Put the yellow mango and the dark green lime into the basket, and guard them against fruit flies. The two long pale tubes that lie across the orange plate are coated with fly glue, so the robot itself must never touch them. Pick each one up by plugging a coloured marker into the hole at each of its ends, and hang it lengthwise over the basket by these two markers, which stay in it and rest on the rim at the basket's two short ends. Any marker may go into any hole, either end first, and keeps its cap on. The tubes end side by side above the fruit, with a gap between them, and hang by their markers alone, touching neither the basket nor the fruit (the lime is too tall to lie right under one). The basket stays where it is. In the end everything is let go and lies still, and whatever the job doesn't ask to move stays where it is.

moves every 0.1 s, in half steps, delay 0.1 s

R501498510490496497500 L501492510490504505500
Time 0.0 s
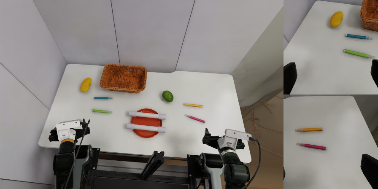C561 R594692312513559580599496487100 L426693321478554581597504524100

R499496520481492493500 L501486520483508509500
R495494544467484490500 L503474546467514516500
R491490565461476489500 L505464566455522521500
R481494594459468489500 L505466602449528522500
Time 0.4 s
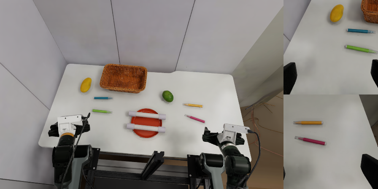C561 R594693315511569571599492491100 L426691325478564574598513518100

R472496614461462491500 L507474628449532518500
R459508629468458494500 L504496648453534509500
R448516638474458498500 L503510656460532503500
R439528637480460499500 L495530655468526496500
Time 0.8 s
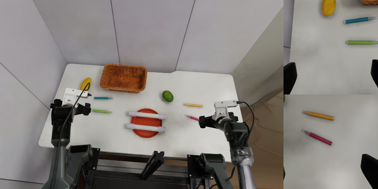C561 R589694333502585553598489514100 L427689345482583553597524495100

R431536635484462501500 L489542651473522492500
R425546630490464505500 L480556646481516487500
R419552624494466506500 L476566642485514485500
R414556614498468506500 L467574635491508483500
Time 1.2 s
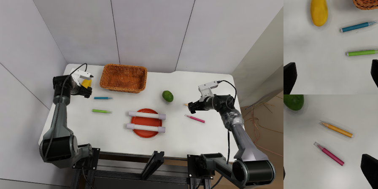C561 R577704356489592539593495538100 L424700372494593537597515479100

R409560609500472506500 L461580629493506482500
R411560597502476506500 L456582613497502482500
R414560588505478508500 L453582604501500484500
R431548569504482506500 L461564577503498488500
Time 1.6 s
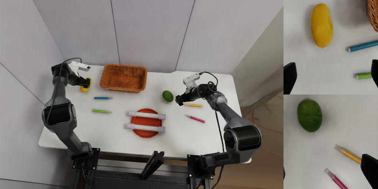C561 R563716371481592534586499550100 L417715391504595532597504477100

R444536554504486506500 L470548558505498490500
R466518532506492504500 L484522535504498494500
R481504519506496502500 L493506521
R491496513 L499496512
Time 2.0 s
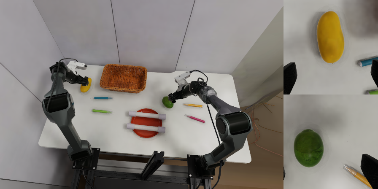C561 R557721376477591534584501555100 L413722397508594532597500478100

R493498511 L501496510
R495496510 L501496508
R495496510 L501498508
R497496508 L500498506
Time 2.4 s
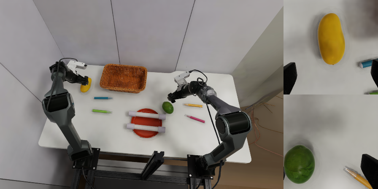C561 R556721376477591534584501555100 L413721398508594532597500478100

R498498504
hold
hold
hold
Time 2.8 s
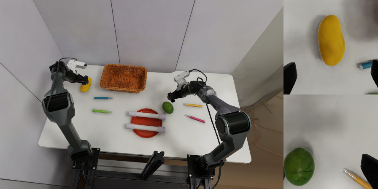C561 R556720377477591535583500555100 L413721398508594533598500478100

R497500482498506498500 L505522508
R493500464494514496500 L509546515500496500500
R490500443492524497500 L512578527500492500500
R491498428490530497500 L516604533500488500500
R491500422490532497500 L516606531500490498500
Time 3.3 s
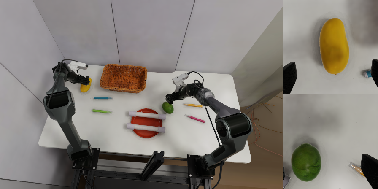C561 R553720371481592535588500547100 L413731403506594534598500481100

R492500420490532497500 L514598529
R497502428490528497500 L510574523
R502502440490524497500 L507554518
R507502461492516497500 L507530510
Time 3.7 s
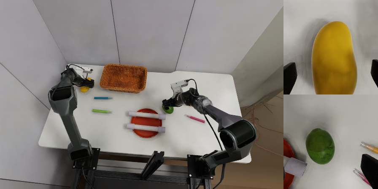C561 R550720362486593534594501534100 L415745406506594533599499485100

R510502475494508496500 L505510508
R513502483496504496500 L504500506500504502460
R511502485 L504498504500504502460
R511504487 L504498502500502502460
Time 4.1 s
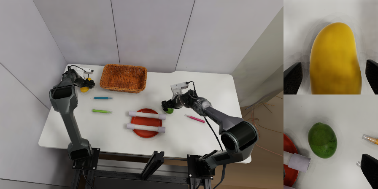C561 R550719359488594533595502530100 L415747407506594534599499485075

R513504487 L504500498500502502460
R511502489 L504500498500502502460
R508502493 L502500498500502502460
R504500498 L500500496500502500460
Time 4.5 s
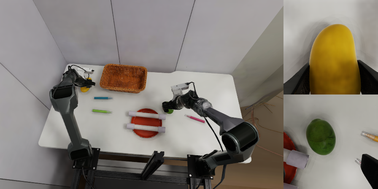C561 R551720358489594532595501530100 L416747408506594534599499484056

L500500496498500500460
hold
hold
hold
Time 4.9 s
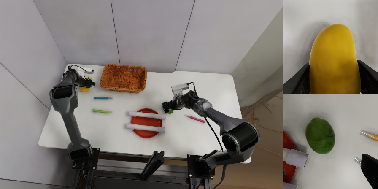C561 R551720357489594532595501530100 L416747408506594534599500483056

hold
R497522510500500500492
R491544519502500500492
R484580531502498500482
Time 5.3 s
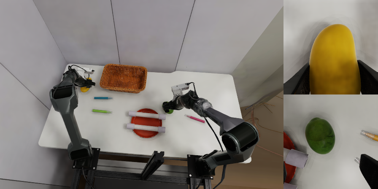C561 R551722358490594532595500530093 L416747408506594534599500484056

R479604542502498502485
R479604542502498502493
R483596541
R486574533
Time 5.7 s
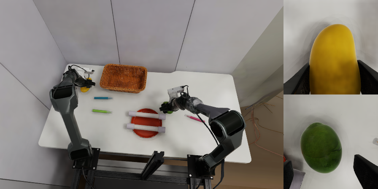C561 R549736363490595531595500531079 L416747408506594534599500484056

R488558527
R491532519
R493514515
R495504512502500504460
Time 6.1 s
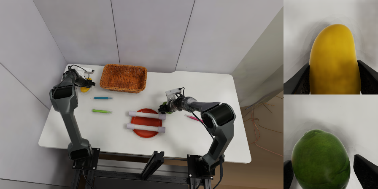C561 R548745365491595531595499531079 L416747408506594533599500484056

R495502510502500504460
R493504511502500504460
R493504509502500502460
R493502509502500502460
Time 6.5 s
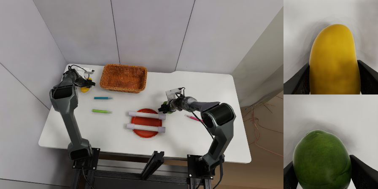C561 R548745366490594532595500531063 L416747407506594533599500484056

R496502504500502502460
hold
hold
hold
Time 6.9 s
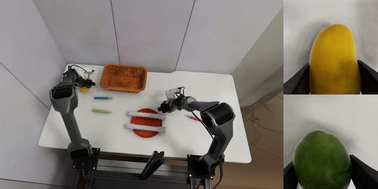C561 R548745367489594533595500531063 L416747407506594533599500484056

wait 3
R498482498 L500476500
R496462496 L502450498
R483446509500496500490 L516420501
R468430524504494500490 L531394510
R441422542508490501490 L557374516
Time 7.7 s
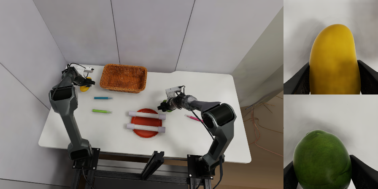C561 R547742368489594531596501529063 L417740406506595531599499484056

R426420553510488501490 L579362516504498500490
R416420560510486501490 L612384518504496500490
R410426562510486501490 L634408521502494500490
R410428560508486501490 L648450522502492500490
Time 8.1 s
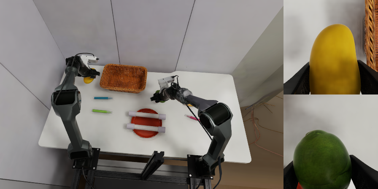C561 R534730379486592537594501534063 L430720409505594533599500485056

R412430560508486501490 L654478523502492498490
R420434556508486501490 L644492524504492498490
R425436549508488501490 L636498524504494498490
R440448536506490500490 L608532522
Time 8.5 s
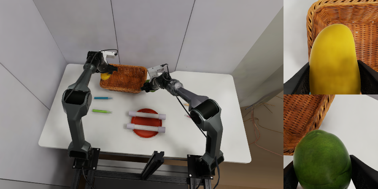C561 R519720391481589541592502540063 L456716412505594533599499488056

R454458525504492500490 L586562520
R475472510502494498490 L551594518
R490482499 L525610518
R498486494 L509594513
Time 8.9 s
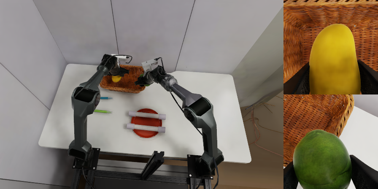C561 R512716396479588542590501543063 L469727413504595532600500490056

R500486494 L505572512
R498484494 L507548514506502500490
R498484494 L509536513506502498490
R498484494 L509522511506502498490
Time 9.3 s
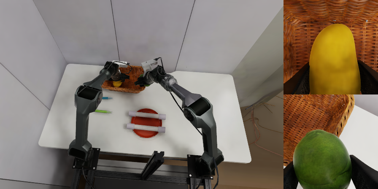C561 R512716396479589541590501543063 L469740414503595532600500491056

R500486496 L507512510
R500488500 L507504508504502500514
R500490502 L507500508504502500514
R502494502 L507500508504502500511
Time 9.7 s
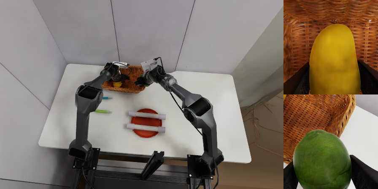C561 R511715395479589541590501544063 L469742414503595532600500491063

L507500508
L507500508
L504502504
L502502502
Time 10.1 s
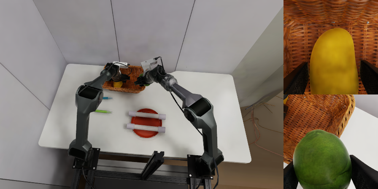C561 R511714396479588542590501544063 L469742415504594533600500490069

hold
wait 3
L498476500
L498452498
L496422496
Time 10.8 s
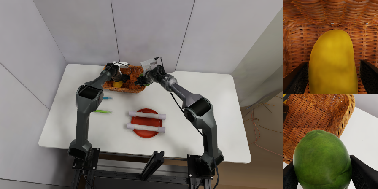C561 R511714396479588542590501544063 L470741415503594534599500490069

L496396496
L489386483498508500500
L480386465496516500500
L470424444490538503495
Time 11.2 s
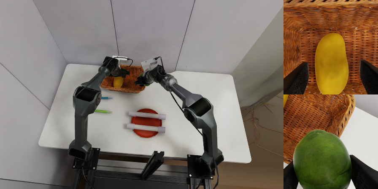C561 R511714396479588542590501544063 L469726414504594534599501488069

L465458432486556503495
L462492420482568507494
L459510409480572507500
L459512405481574509494
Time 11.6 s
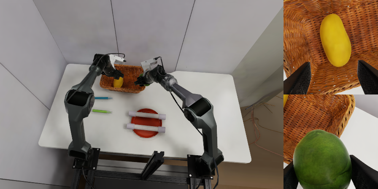C561 R511714396479588542590501544063 L463719404510596526591501459062

L459510407483574509495
L459508407485574511494
L457508407487574511500
R476500508500502500490 L457508405489574513494
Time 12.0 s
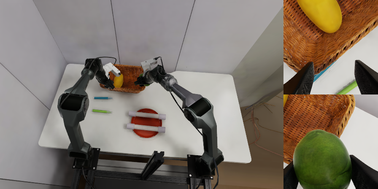C561 R511714395479588542590501544063 L456721390512598513567501426054

R455502519502506502490 L457508405489574513500
R422508532504510504490 L457510407491574515494
R400518537504514504490 L453510409491574517500
R411548542502510502490 L456508413493570517495
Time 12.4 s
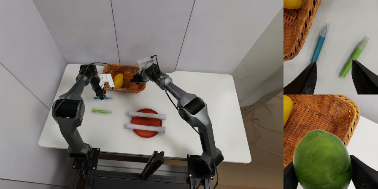C561 R504714400480587545591500542063 L449723376508600505531502405046

R431574543500508502490 L456508419495566516500
R457592543 L465506434497554512500
R473598542 L472504450499540510500
R486580531 L484502473498524504500
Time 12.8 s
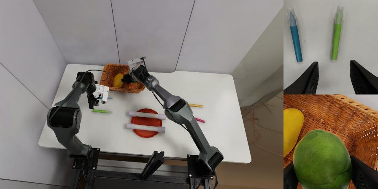C561 R491728408480586546592500539063 L443724363500600500494500400042

R491558521 L491500487500510502500
R497542510 L495498492
R496532504 L497498492
R494522502 L497500492
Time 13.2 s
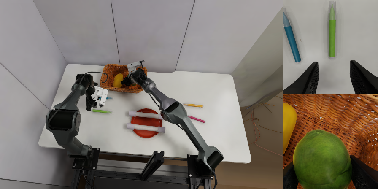C561 R491737410482587545592499538063 L442724362500600501490501401042

R494506506 L497500492
R495494508504500506514 L497500492
R494496506504500506514 L500500496
R494494506502502504511 L500500498
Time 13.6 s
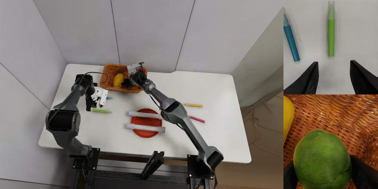C561 R491740410482588545592499539074 L442724361500600501490501400042

R494492506
R498494504
R502508498
R504510496
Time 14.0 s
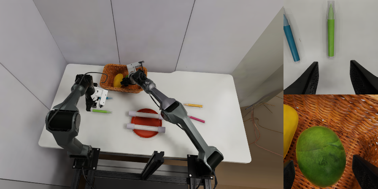C561 R490737411480586547592501539075 L442724361500600501490501401042

R504510496
R502508498
R502506498
R502504498
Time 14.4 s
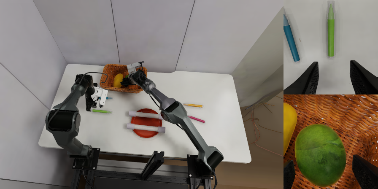C561 R490738411481587546592500538075 L442724361500600501490501401042

hold
R498496500
R498496502
R498496502
R498494502
R498496502
hold
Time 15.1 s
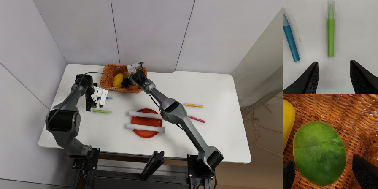C561 R490738411481587546592500538075 L442724361500600501490501401042

hold
hold
hold
hold
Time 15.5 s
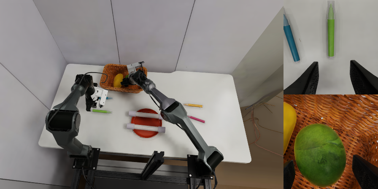C561 R490738411481587546592500538075 L442724361500600501490501401042

R502504498
hold
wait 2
R498496500
R498494502
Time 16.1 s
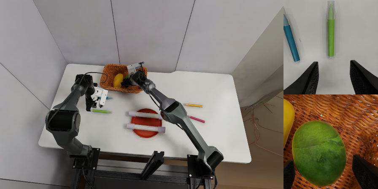C561 R491739410481587545592500538075 L442724361500600501490501401042

R498494502
R498494502
R502470496
R503446488
R512418473
R519402461
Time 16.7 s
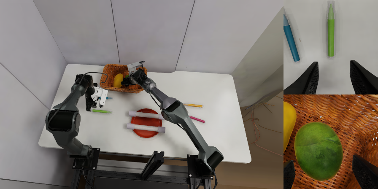C561 R492734410481587546592500538075 L442724361500600501490501401042

R550408438498494498500
R571418423494486496500
R604456416490474495494
R625490421485468491494
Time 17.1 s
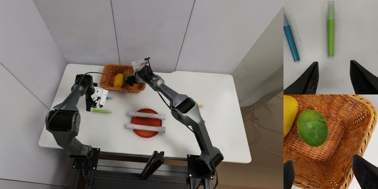C561 R501718399481588542591500542074 L442724361500600501490501401042

R641514426483464489492
R645522426481464487494
R643520422481462485492
R641518420483460485495
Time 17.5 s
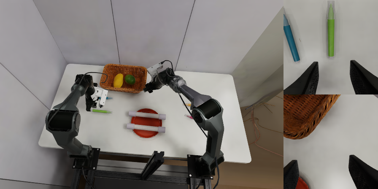C561 R529719384480594527580500559062 L442724361500600501490501401042

R641518418483460485493
R642520414481460483494
R644520412481460481492
R646520411480460479495
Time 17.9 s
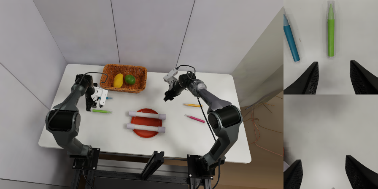C561 R554720371484597516566498575053 L442724361500600501490501401042

R646520410480460479493
R648520409480460479494
R642518414482460479493
R638516416484462477495
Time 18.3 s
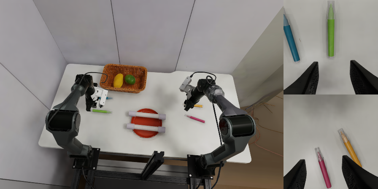C561 R575722360491599508553498585045 L442724361500600501490501401042

R609514430487468481500
R582512444487474487500
R546508465489484493500
R519506479492490497500
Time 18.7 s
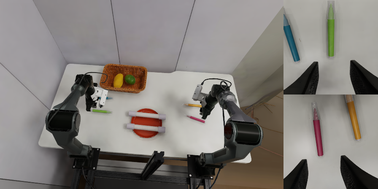C561 R593723351499600503539498592042 L442724361500600501490501401042

R505506486494494498500
R501506486494496500500
R501506486494498500500
R499504488494498500500
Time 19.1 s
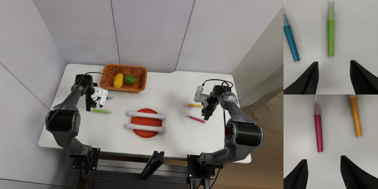C561 R595723350500600502537498593042 L442724361500600501490501401042

R499504490494498500500
R499504492
R500502496
hold
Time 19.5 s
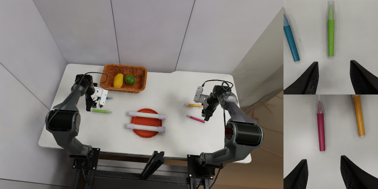C561 R595724349500600500536500593042 L442724361500600501490501401042

hold
hold
hold
R508522499 L492520501
R516542497 L482540501
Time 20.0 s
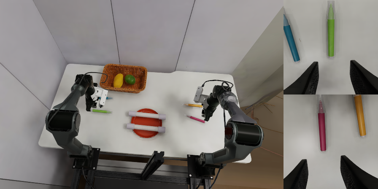C561 R595724348500600499536501593042 L441725361500600500490500401042

R526574494 L470572502
R534596496 L460598505
R530600500506500498500 L468604504
R522594504506500498500 L478600504
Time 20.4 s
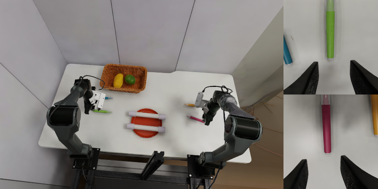C561 R599738345499600496536504593042 L435738361499600500490500400042

R513572509508500497500 L490576503
R507552512508500499500 L496558502
R503538512506500500500 L500542502
R503532510 L500536498
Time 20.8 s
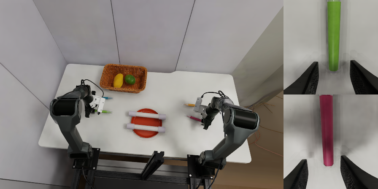C561 R600748345500600497536502593042 L434748362499600501490501401042

R501522508 L502524498
R500512506 L502516496
R500504506 L502508496
R500502506 L502506496
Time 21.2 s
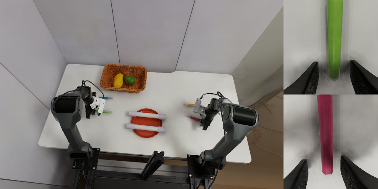C561 R600751345500600498536502593042 L434751362500600501490501401042

R500502506 L502506496
R500502504 L502506496
L502506496
L502504496
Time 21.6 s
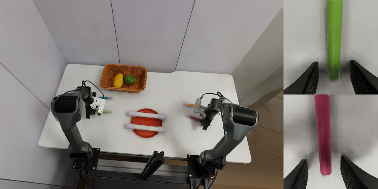C561 R601751346500600499536501593042 L434751362500600501490501401042

R500500500500500500460 L502502498498500500460
R500500500500500500460 L500500500498500500460
R500500500500502500474 L500500500498500500475
R500500500500500500487 L500498502500500500487
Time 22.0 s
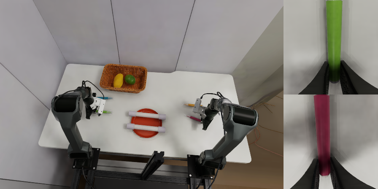C561 R601751346500600499536501593013 L434752361500600500490500401014

R500500500500500500487 L500498504500500500488
R500500500500500500487 L500498504500500500488
hold
hold
hold
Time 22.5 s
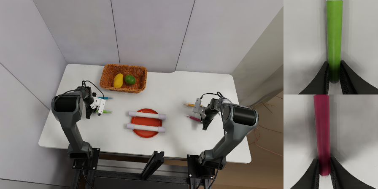C561 R601751346500600499536501593013 L434752362500600500490500401014

hold
hold
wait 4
R498474498 L502476498
R496448496 L502450496
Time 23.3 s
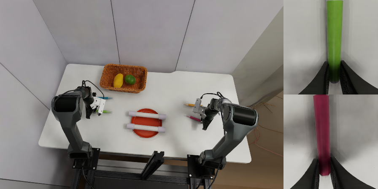C561 R601751346500600500536500593013 L434751361500600499490499401014

R470438476500492500490 L520440471
R447440454498482500490 L536444447
R414458424498470500490 L558464412
R393474399496464500490 L570482385
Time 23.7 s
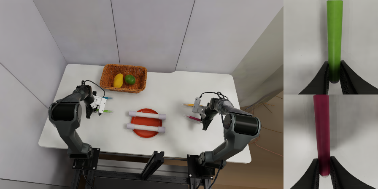C561 R595743342500600501530499595013 L439743357500600501490501401014

R397490407498468500490 L568498391
R412500424498472500490 L560508410
R435514458500484500490 L548520446
R449524484502494500490 L540530475
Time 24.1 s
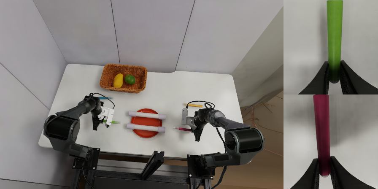C561 R578742326500600497511503599013 L451742338500600497489497401014

R458518501 L534522496
R460510507 L532514500
R476504506 L518508499
R486500507 L508504501
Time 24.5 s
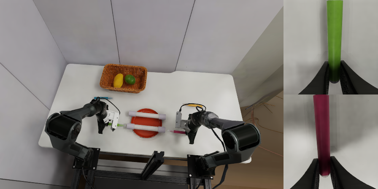C561 R572745325501600498511502599013 L457745337500600499490499401014

R493496511 L500504504
R495496510 L498502504
R495496510 L498502504
R495496510 L498502504
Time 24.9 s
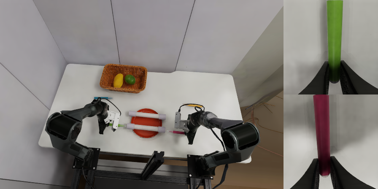C561 R572745325501600498511502599013 L457745337500600499490499400014

R497496508
R498498504
hold
hold
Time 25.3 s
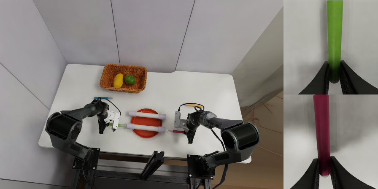C561 R572745326501600499511501599013 L457745338499600500490500400014

hold
hold
R488498501 L512500495
R478498502 L522500494
R472498504 L528500494
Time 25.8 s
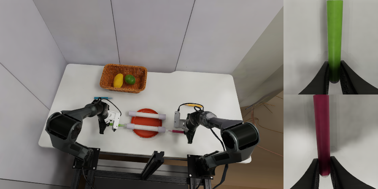C561 R570745326501600500510500599013 L458745338499600500490500400014

R474500502 L528498498
R480500499 L524496502
R486500497 L520496505
R490502497 L516496505
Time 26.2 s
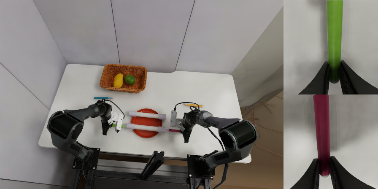C561 R566744327500600501510499599013 L462745336499600500490499400014

R492502497 L516496505
R492502497 L516496503
R490500497 L516496503
R490500497 L516496505
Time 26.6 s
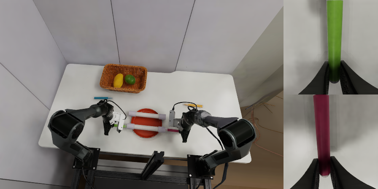C561 R564744328500600501510499599013 L464745336499600500490500400014

R490500497 L516496505
R492500497 L516496505
R492500495 L516496503
R490500495 L516496503
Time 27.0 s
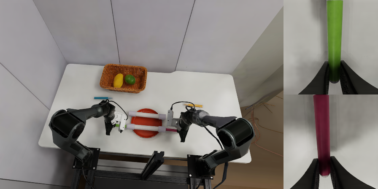C561 R561744328500600501510499599013 L466745336499600500491500400014

R490500495 L518496501
R488500495 L520496501
R486502495 L524496500
R491502493 L516496501
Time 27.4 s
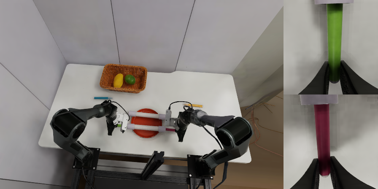C561 R559744329500600502510498599013 L469745336499600501490500400014

R497500492 L510496501
R503500492 L504496502
R505500492 L502496502
R505502492 L502496502
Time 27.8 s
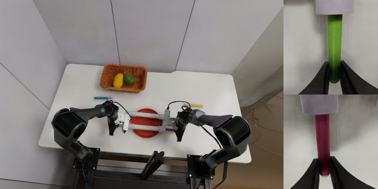C561 R557744329500600502511498599013 L470745336499600501491501400014

R506502494 L502496502
R506500494
R504500496
hold
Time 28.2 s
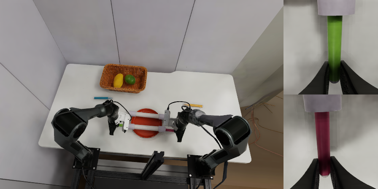C561 R558744328501600500511500599014 L470745337499600501491501400014

hold
hold
R492500501 L508500497
R484498501 L518498497
R480500501 L524498496
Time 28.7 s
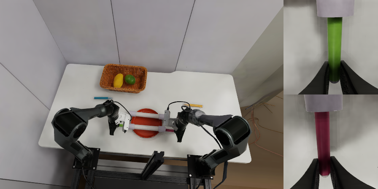C561 R557744328501600500510500599014 L471745336499600500490500400014

R478500504 L526500498
R486502501 L518500499
R494500500 L508500499
R498492500498500500490 L500492500492500499490
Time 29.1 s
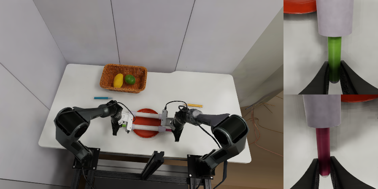C561 R555744328501600500511500599014 L475745336499600500490500400014

R500482500496500500490 L498482500486500499490
R500466500502500502490 L498468498494500498490
R498454500510500501490 L500456498506500498490
R498426500516500501490 L500428498508498497490
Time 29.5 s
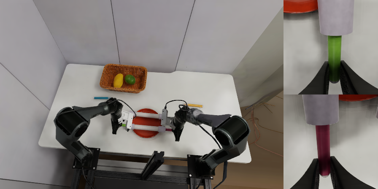C561 R555740328501600500510500600014 L474741336499600497490497401014

R496404502518500501490 L500404502506498498490
R493392519520502501490 L493392519
R488394533518502501490 L488394531
R477420566520502501490 L474420564504500498490
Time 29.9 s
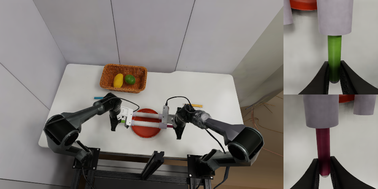C561 R554727330502600509510491599014 L474728338499600499490499400014

R468444590520502499490 L464444589506500500490
R460470611520500501490 L457470607510502499490
R458486619520500501490 L456488613510502499490
R459492623520500501490 L454496616508502497490
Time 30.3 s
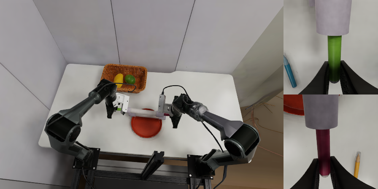C561 R548718346504598519510481598014 L468719354499600502491502400014

R455494627522500500490 L454496620506502498490
R453492630524500502490 L457494623512502497490
R453490628524500502490 L459494623516502497490
R455490627524500502490 L460492619520502497490
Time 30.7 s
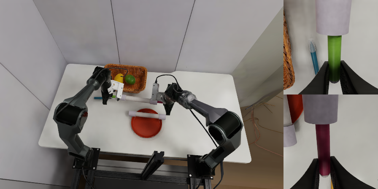C561 R542718363505596528509472596014 L461719372499600506491505401014

R455488625524502502490 L458492621522502496490
R455488627524500502490 L459490625524502496490
R455486627522500502490 L459490625524502496490
R457486627522500502490 L459490625524500494490
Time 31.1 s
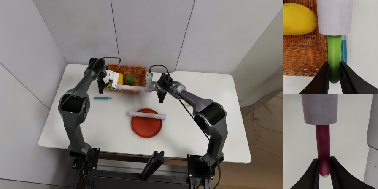C561 R534719384506592538508462592014 L454719391500599514490514401014

R459486623522500500490 L459488623524500494490
R460484621522500500490 L459488623524500494490
R462484621522500500490 L461486623524500494490
R466486615522500498490 L462488619524500496490
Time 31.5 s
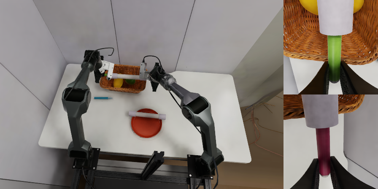C561 R526719404506588548509452587014 L446720411501597524491524403014

R468488609522500498490 L464490613524502496490
R478506580514498499490 L474510580516500497490
R486522553508498501490 L482526553510500495490
R494526528 L492530529506500496490
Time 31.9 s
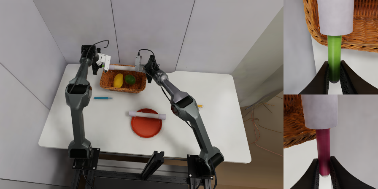C561 R521721420507583556508444582014 L441722427502594533490533406014

R499522516 L497524518506500496490
R499512512504500504490 L499514514508500497490
R497506512506500506490 L499510510508500497490
R497500512506500506490 L499504510508498497490
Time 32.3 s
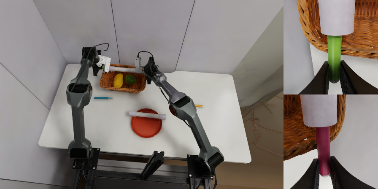C561 R520727422508583555507445583014 L440728429502594533490533406014

R499494512506500506490 L499496508506498498490
R499492510506500504490 L498494506
R501492508 L500494506
R501492508 L500494506
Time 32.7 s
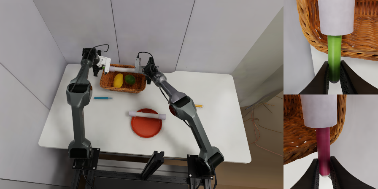C561 R520728422507583556507444582014 L440729430502594534490534407014

R500492506 L500494506
R500492506 L500494506
R500494504 L498496504
R500494504 L498496502
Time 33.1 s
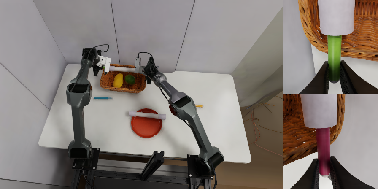C561 R520728423506582557508443582014 L440729430503594535490535407014

R500494502
R500494502
R498494502
R500494502
R500494502
R498494502
R498496502
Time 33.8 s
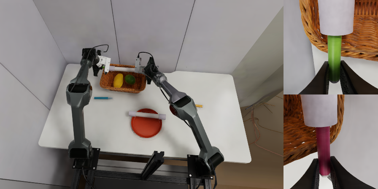C561 R520727423506582557508443582014 L440729430503594535491535407014

R500496500
hold
hold
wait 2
R500500500498500500527 L502500500500502500527
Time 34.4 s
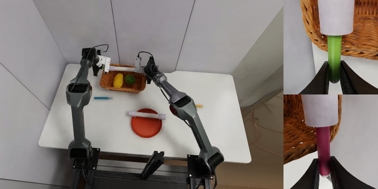C561 R520727423506582557508442581014 L440728430503594535491535407014

R500500500500500500527 L502500500500502500527
R500500500500500500520 L502500500500502500519
R500506498
R500508498
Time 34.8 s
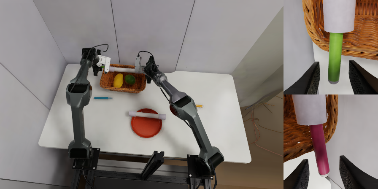C561 R520726423506581558508442581039 L440728430503593536491536407039

R500508498
R500508498
R513492485 L490492495
R528478474 L479482489
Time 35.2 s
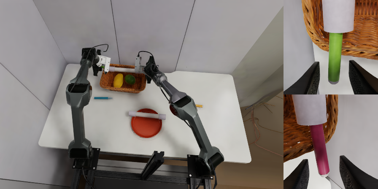C561 R521726422506582557508443582039 L440728430503593536490536407039

R544466465498500500500 L473474482
R554454464 L470470474496498500500
R575466453492500505500 L472472466
R592484441482500505500 L473474458
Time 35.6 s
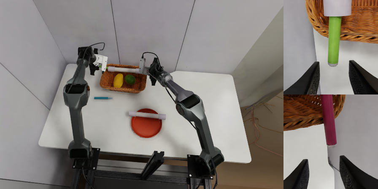C561 R528722416507583555508445583039 L436723429503593537491537408039

R609500430472500504500 L490486437494496500500
R619508421468500504500 L506498419492496501500
R618510417466498504500 L516508411492494501500
R620510415466498506500 L520508410494494500500
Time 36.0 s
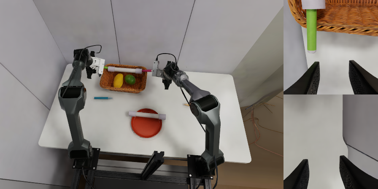C561 R548721404506591542510458590039 L434720418503594533492533406039

R618512411466498506500 L520510408496492502500
R620512409464498505500 L519508406496492502500
R620512407464498505500 L518508411496492502500
R620512405462498505500 L516508417494494502500
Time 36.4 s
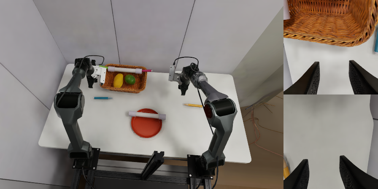C561 R569722391504597525511475596039 L438721401502595531496531405039

R612512410464498505500 L513508427494494502500
R602510415466498506500 L512506437496496502500
R577508430472498506500 L508506449
R556506446478498506500 L507506457498496502500
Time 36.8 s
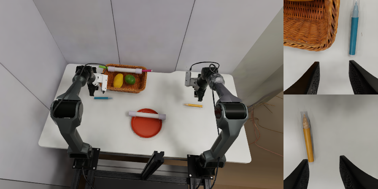C561 R589723378503600507512492599039 L440722389500596528499528404039

R526504466486498505500 L504504476
R505502480492496505500 L501502488
R493500486494498504500
R491500489
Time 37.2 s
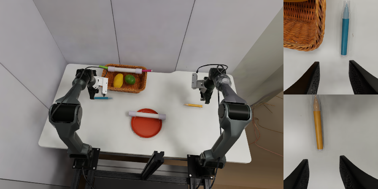C561 R596723374502600502512498599039 L441722385500596528500528404039

R491500491
R491500491
R493500492
R496500496
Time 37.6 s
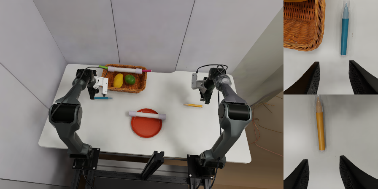C561 R595723373501600500512500599039 L441722385499596528500528404039

R498502498
R498502498
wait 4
R508516501 L486510499489502493500
R514534503502500498500 L474520498481502485500
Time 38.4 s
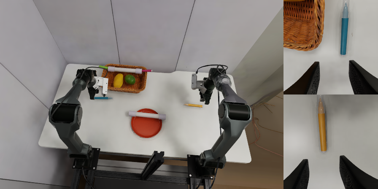C561 R594724372500600499512501599039 L441722385499596527500527404039

R524560502 L456534495466506472500
R532580506 L447546492455508461500
R534590506 L457564493459508463500
R530590506 L474576494468508468500
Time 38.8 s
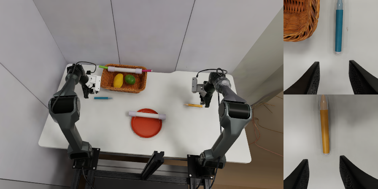C561 R597732371500600499512501599039 L433728385513599511502511401039

R523580506 L500588496482504479500
R517572509 L518594499491502489500
R511556509 L522578500498502494500
R509546507 L520566503
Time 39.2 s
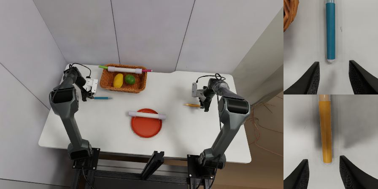C561 R600745371500600499512501599039 L431744384522597501501500400039

R506538506 L518548501
R506534506 L516540499
R506526506 L512526497
R506516506 L508516497
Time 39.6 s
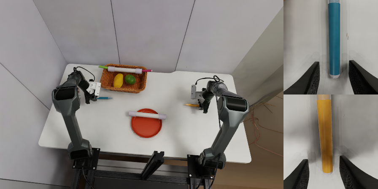C561 R600749371500600499512501599039 L434750385522597501500501400039

R506510504 L508508497
R506510504 L506506498
R504510504 L506506496
R504508504 L506506496
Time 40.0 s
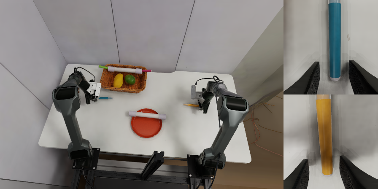C561 R600750371500600499512501599039 L434750385523597501500501400039

R504506502 L506506498
R504504502 L504504498
R502504500500498500460 L502502498498500498461
R502502500500498500460 L500500498498500500461
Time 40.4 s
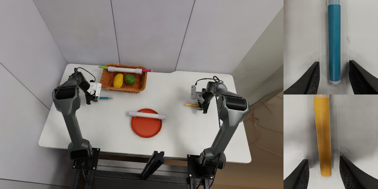C561 R601751371500600500512500599032 L434751385524597501500501400032

R500500500500498500476 L500498498500500500477
R500500500500500500487 L500498498500500500488
R500500500500500500487 L500498498500500500488
R500500500500500500487 L500498498500500500488
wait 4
R498472498 L502474496
R494446496 L502448494
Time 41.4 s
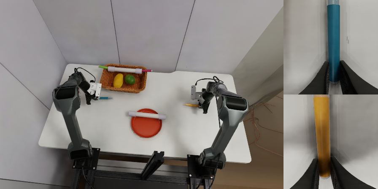C561 R601751371500600500511500599014 L435751384524597500500500400013

R472438470 L524442466498504500490
R450438443 L542448441500506500490
R421458405 L564466407500510502490
R403476381 L582482386498512502490
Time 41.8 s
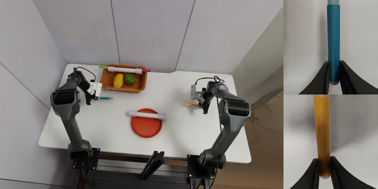C561 R595742363500600500510500599014 L441742375524597498496499400013

R406490390498500500490 L579496400500510502490
R416498414 L571504421504508500490
R435510454 L557518458506502500490
R447522484506502502490 L545528487506498500490
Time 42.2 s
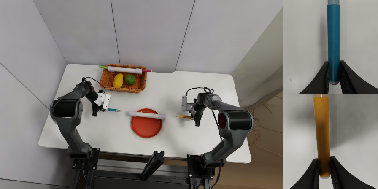C561 R582742347500600497509503600014 L452742359524597495489497401013

R456516503506502502490 L538520505506496502490
R459508509 L535512510504496502490
R472504504 L523508508
R484500505 L510506505
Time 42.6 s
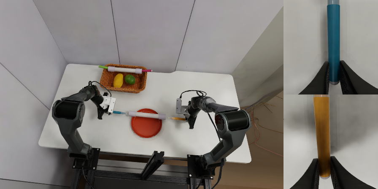C561 R575745345500600499509501600014 L459744357524597497488499401013

R492498507 L503504508
R494498506 L501504510
R494498506 L501504508
R494498506 L501504508
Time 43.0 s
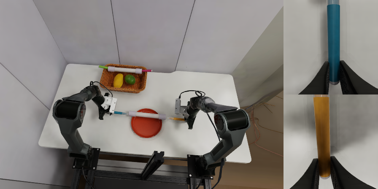C561 R574745345500600499510501599014 L460744357524597496489499401013

R496498506 L499502508
R498498506 L500502506
R498498504 L500500504
R498498504 L500498504
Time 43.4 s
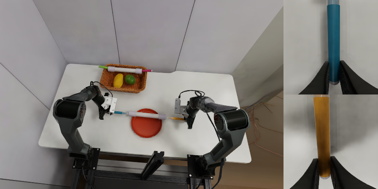C561 R574745346500600499510501599014 L460745358523597497490499401013

hold
hold
hold
hold
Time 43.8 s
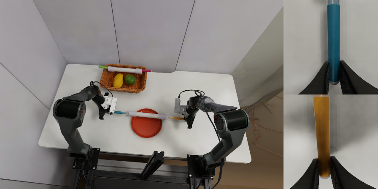C561 R573745346500600500510500599014 L460745358523597497490500401013

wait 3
R490500499 L512500499
R478500500 L524500498
R472500500 L530500496
R470500500 L528500496
R478500500 L522500498
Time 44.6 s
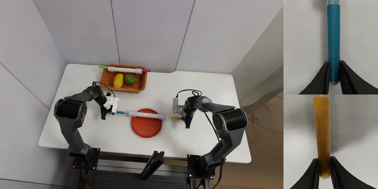C561 R569745347500600500510500600014 L464745357523597497490499401013

R484500499 L516500501
R488500499 L514500503
R488500499 L512500501
R488500499 L512500501
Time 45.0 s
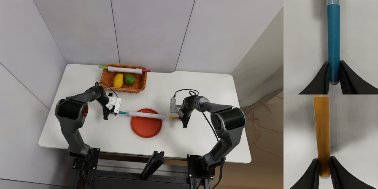C561 R566745347500600501510499599014 L466744357523597497490499401013

R488500499 L512500499
R490500499 L514500501
R490500497 L514500501
R490500497 L512500501
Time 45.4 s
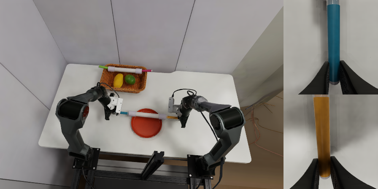C561 R565745348500600501510499599014 L468744357523597497490499401013

R490500497 L512502501
R488498497 L514502499
R488498495 L516502501
R484500495 L518502501
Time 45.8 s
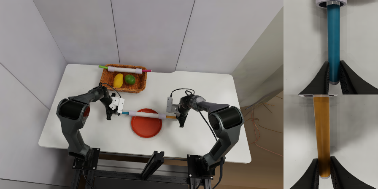C561 R562745348500600502510498599014 L470744357523597497490499400013

R482500495 L520502499
R488500495 L514500499
R496500494 L506500502
R502500494
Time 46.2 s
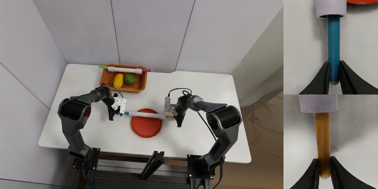C561 R559745349499600502510499599014 L473744356523597497490499400013

R504500494
R504500494
hold
hold
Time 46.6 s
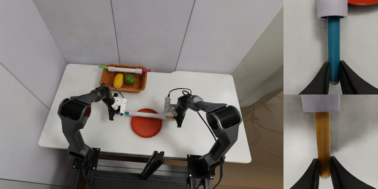C561 R560745348500600500510500599014 L473744357523597497490500400013

hold
R492498501 L506502500
R482498501 L514500499
R476498504 L520500499
R474500504 L522500498
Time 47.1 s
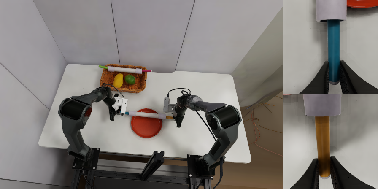C561 R557744348500600500510500599014 L475744356523597497490499400013

R482500503 L514500499
R492500501 L506500500
R498490500498500500490 L500490498494502500490
R500480500496500502490 L498480498488502501490
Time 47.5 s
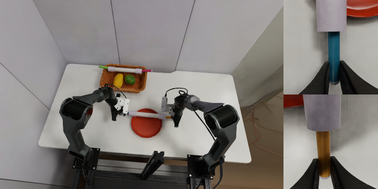C561 R556744348500600500510500599014 L477744356524597497491499400013

R500462502502500502490 L498464496496502500490
R498448504510500501490 L493452492504500500490
R496418504516500501490 L493422492
R496394504520502501490 L494398494
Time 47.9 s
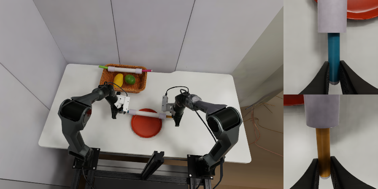C561 R556739348501600501510499600014 L478739357524597497490499401013

R483386521520502501490 L481392509
R471390538520502501490 L466392526
R449422566520500501490 L444424554504500500490
R434448585522500500490 L427452575510502501490
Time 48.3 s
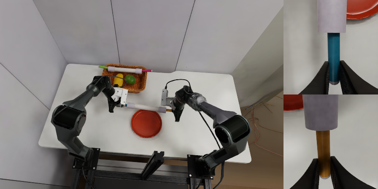C561 R553722352502599511510489599014 L475722361524597498491501400013

R425474598520500499490 L418476588516504501490
R421490602520500499490 L416490592516504499490
R421492604520502499490 L416496594516504499490
R421492604520502501490 L419496598518504499490
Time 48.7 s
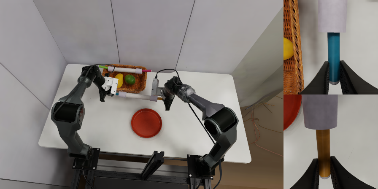C561 R538718370503597523509477597014 L460718378524597508491510401013

R421490604520502501490 L423494598518502497490
R423488604520500501490 L423492600520502497490
R425490602520500501490 L425494598520502497490
R427490599520500499490 L427494595520502499490
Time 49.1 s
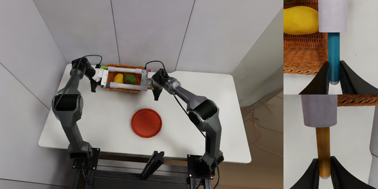C561 R527719385504595532509468594014 L448719393525596516491519402013

R443508574516500501490 L445512572514502499490
R459526551510500501490 L463528549508502497490
R480532527 L484534525
R487528519 L493532513
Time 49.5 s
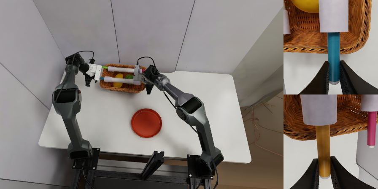C561 R519723396505593537508463592014 L439723404525594521490524404013

R491518515506500504490 L498524506
R491514513506500506490 L500522502
R493508511504500506490 L500514500
R493502509504500504490 L500506498
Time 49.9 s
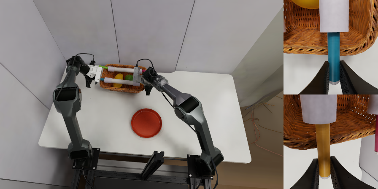C561 R518727397506593537509463592014 L438727406526594522489525404013

R493496509504500504490
R495496508504500504490
R495496508504498504490
R495496508504498504490
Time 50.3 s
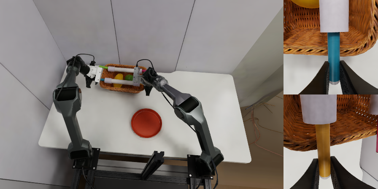C561 R518728397506593537509462592014 L438728406526594522489525404013

R494496506
R496498504
R500498502
hold
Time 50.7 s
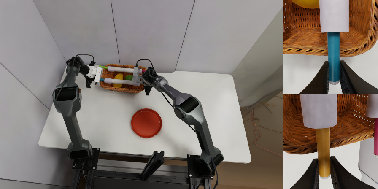C561 R517727398504592539509461592014 L438728406527594522490526404013

hold
hold
hold
R500498500500500500527 L500498500500500500528
R500498500500500500527 L500498500500500500528
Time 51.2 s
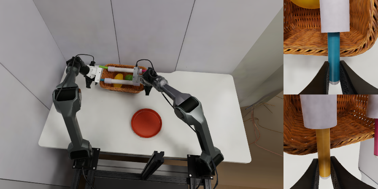C561 R517728398504592539509461592021 L438728405527594522490526404020

R500498500500500500519 L500498500500500500519
hold
hold
hold
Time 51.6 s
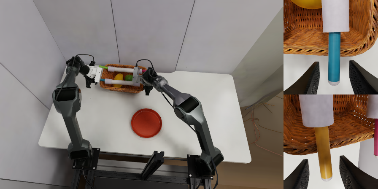C561 R517728398504592539509461592039 L438728406527594523490526404040

hold
R517482491 L480484497498498502500
R533464484 L459466493
R552454476500500500508 L437452490496496504506
R564452475500500502508 L421446490494494506506
R586462474500500500540 L397452493499488512540
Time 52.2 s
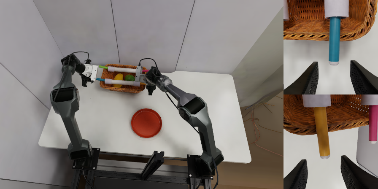C561 R524720395504592539509460591046 L430721405525594523492525404045

R600470473498500500537 L379460494503482514538
R589482478498500500538 L392472498503484514539
R571488483498498502520 L412480498503486512520
R535498489498498502508 L452490499501494508508
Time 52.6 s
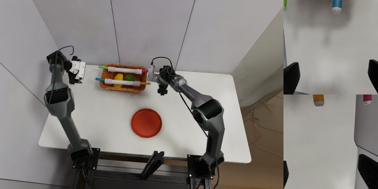C561 R541715392505592540510460591098 L412715405517595528500528404099

R510502493 L480500497
R496506494 L494504498
R494506494 L498506498
R496506494 L496506498
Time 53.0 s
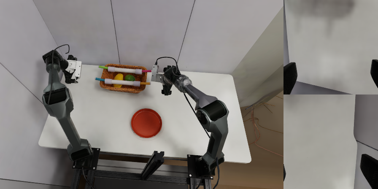C561 R543714391505592540510460591099 L410714405515595529500529404099

R496506496 L496508498
R496504496 L498506498
R496502498 L500504498
hold
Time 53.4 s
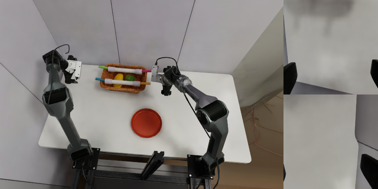C561 R542715391504592539510461591099 L410715405515595527500528404099

hold
hold
hold
hold
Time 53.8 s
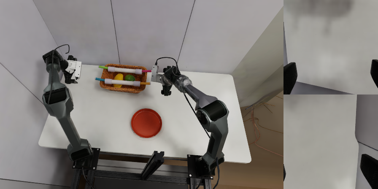C561 R542715391504592539510461592099 L410715405515595527500527404099

hold
hold
hold
hold
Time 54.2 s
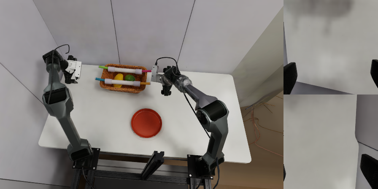C561 R542715391504592539510461592099 L410715405515595527500527404099

hold
hold
hold
hold
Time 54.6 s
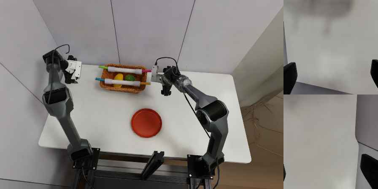C561 R542715391504592539510461592099 L410715405515595527500527404099

done
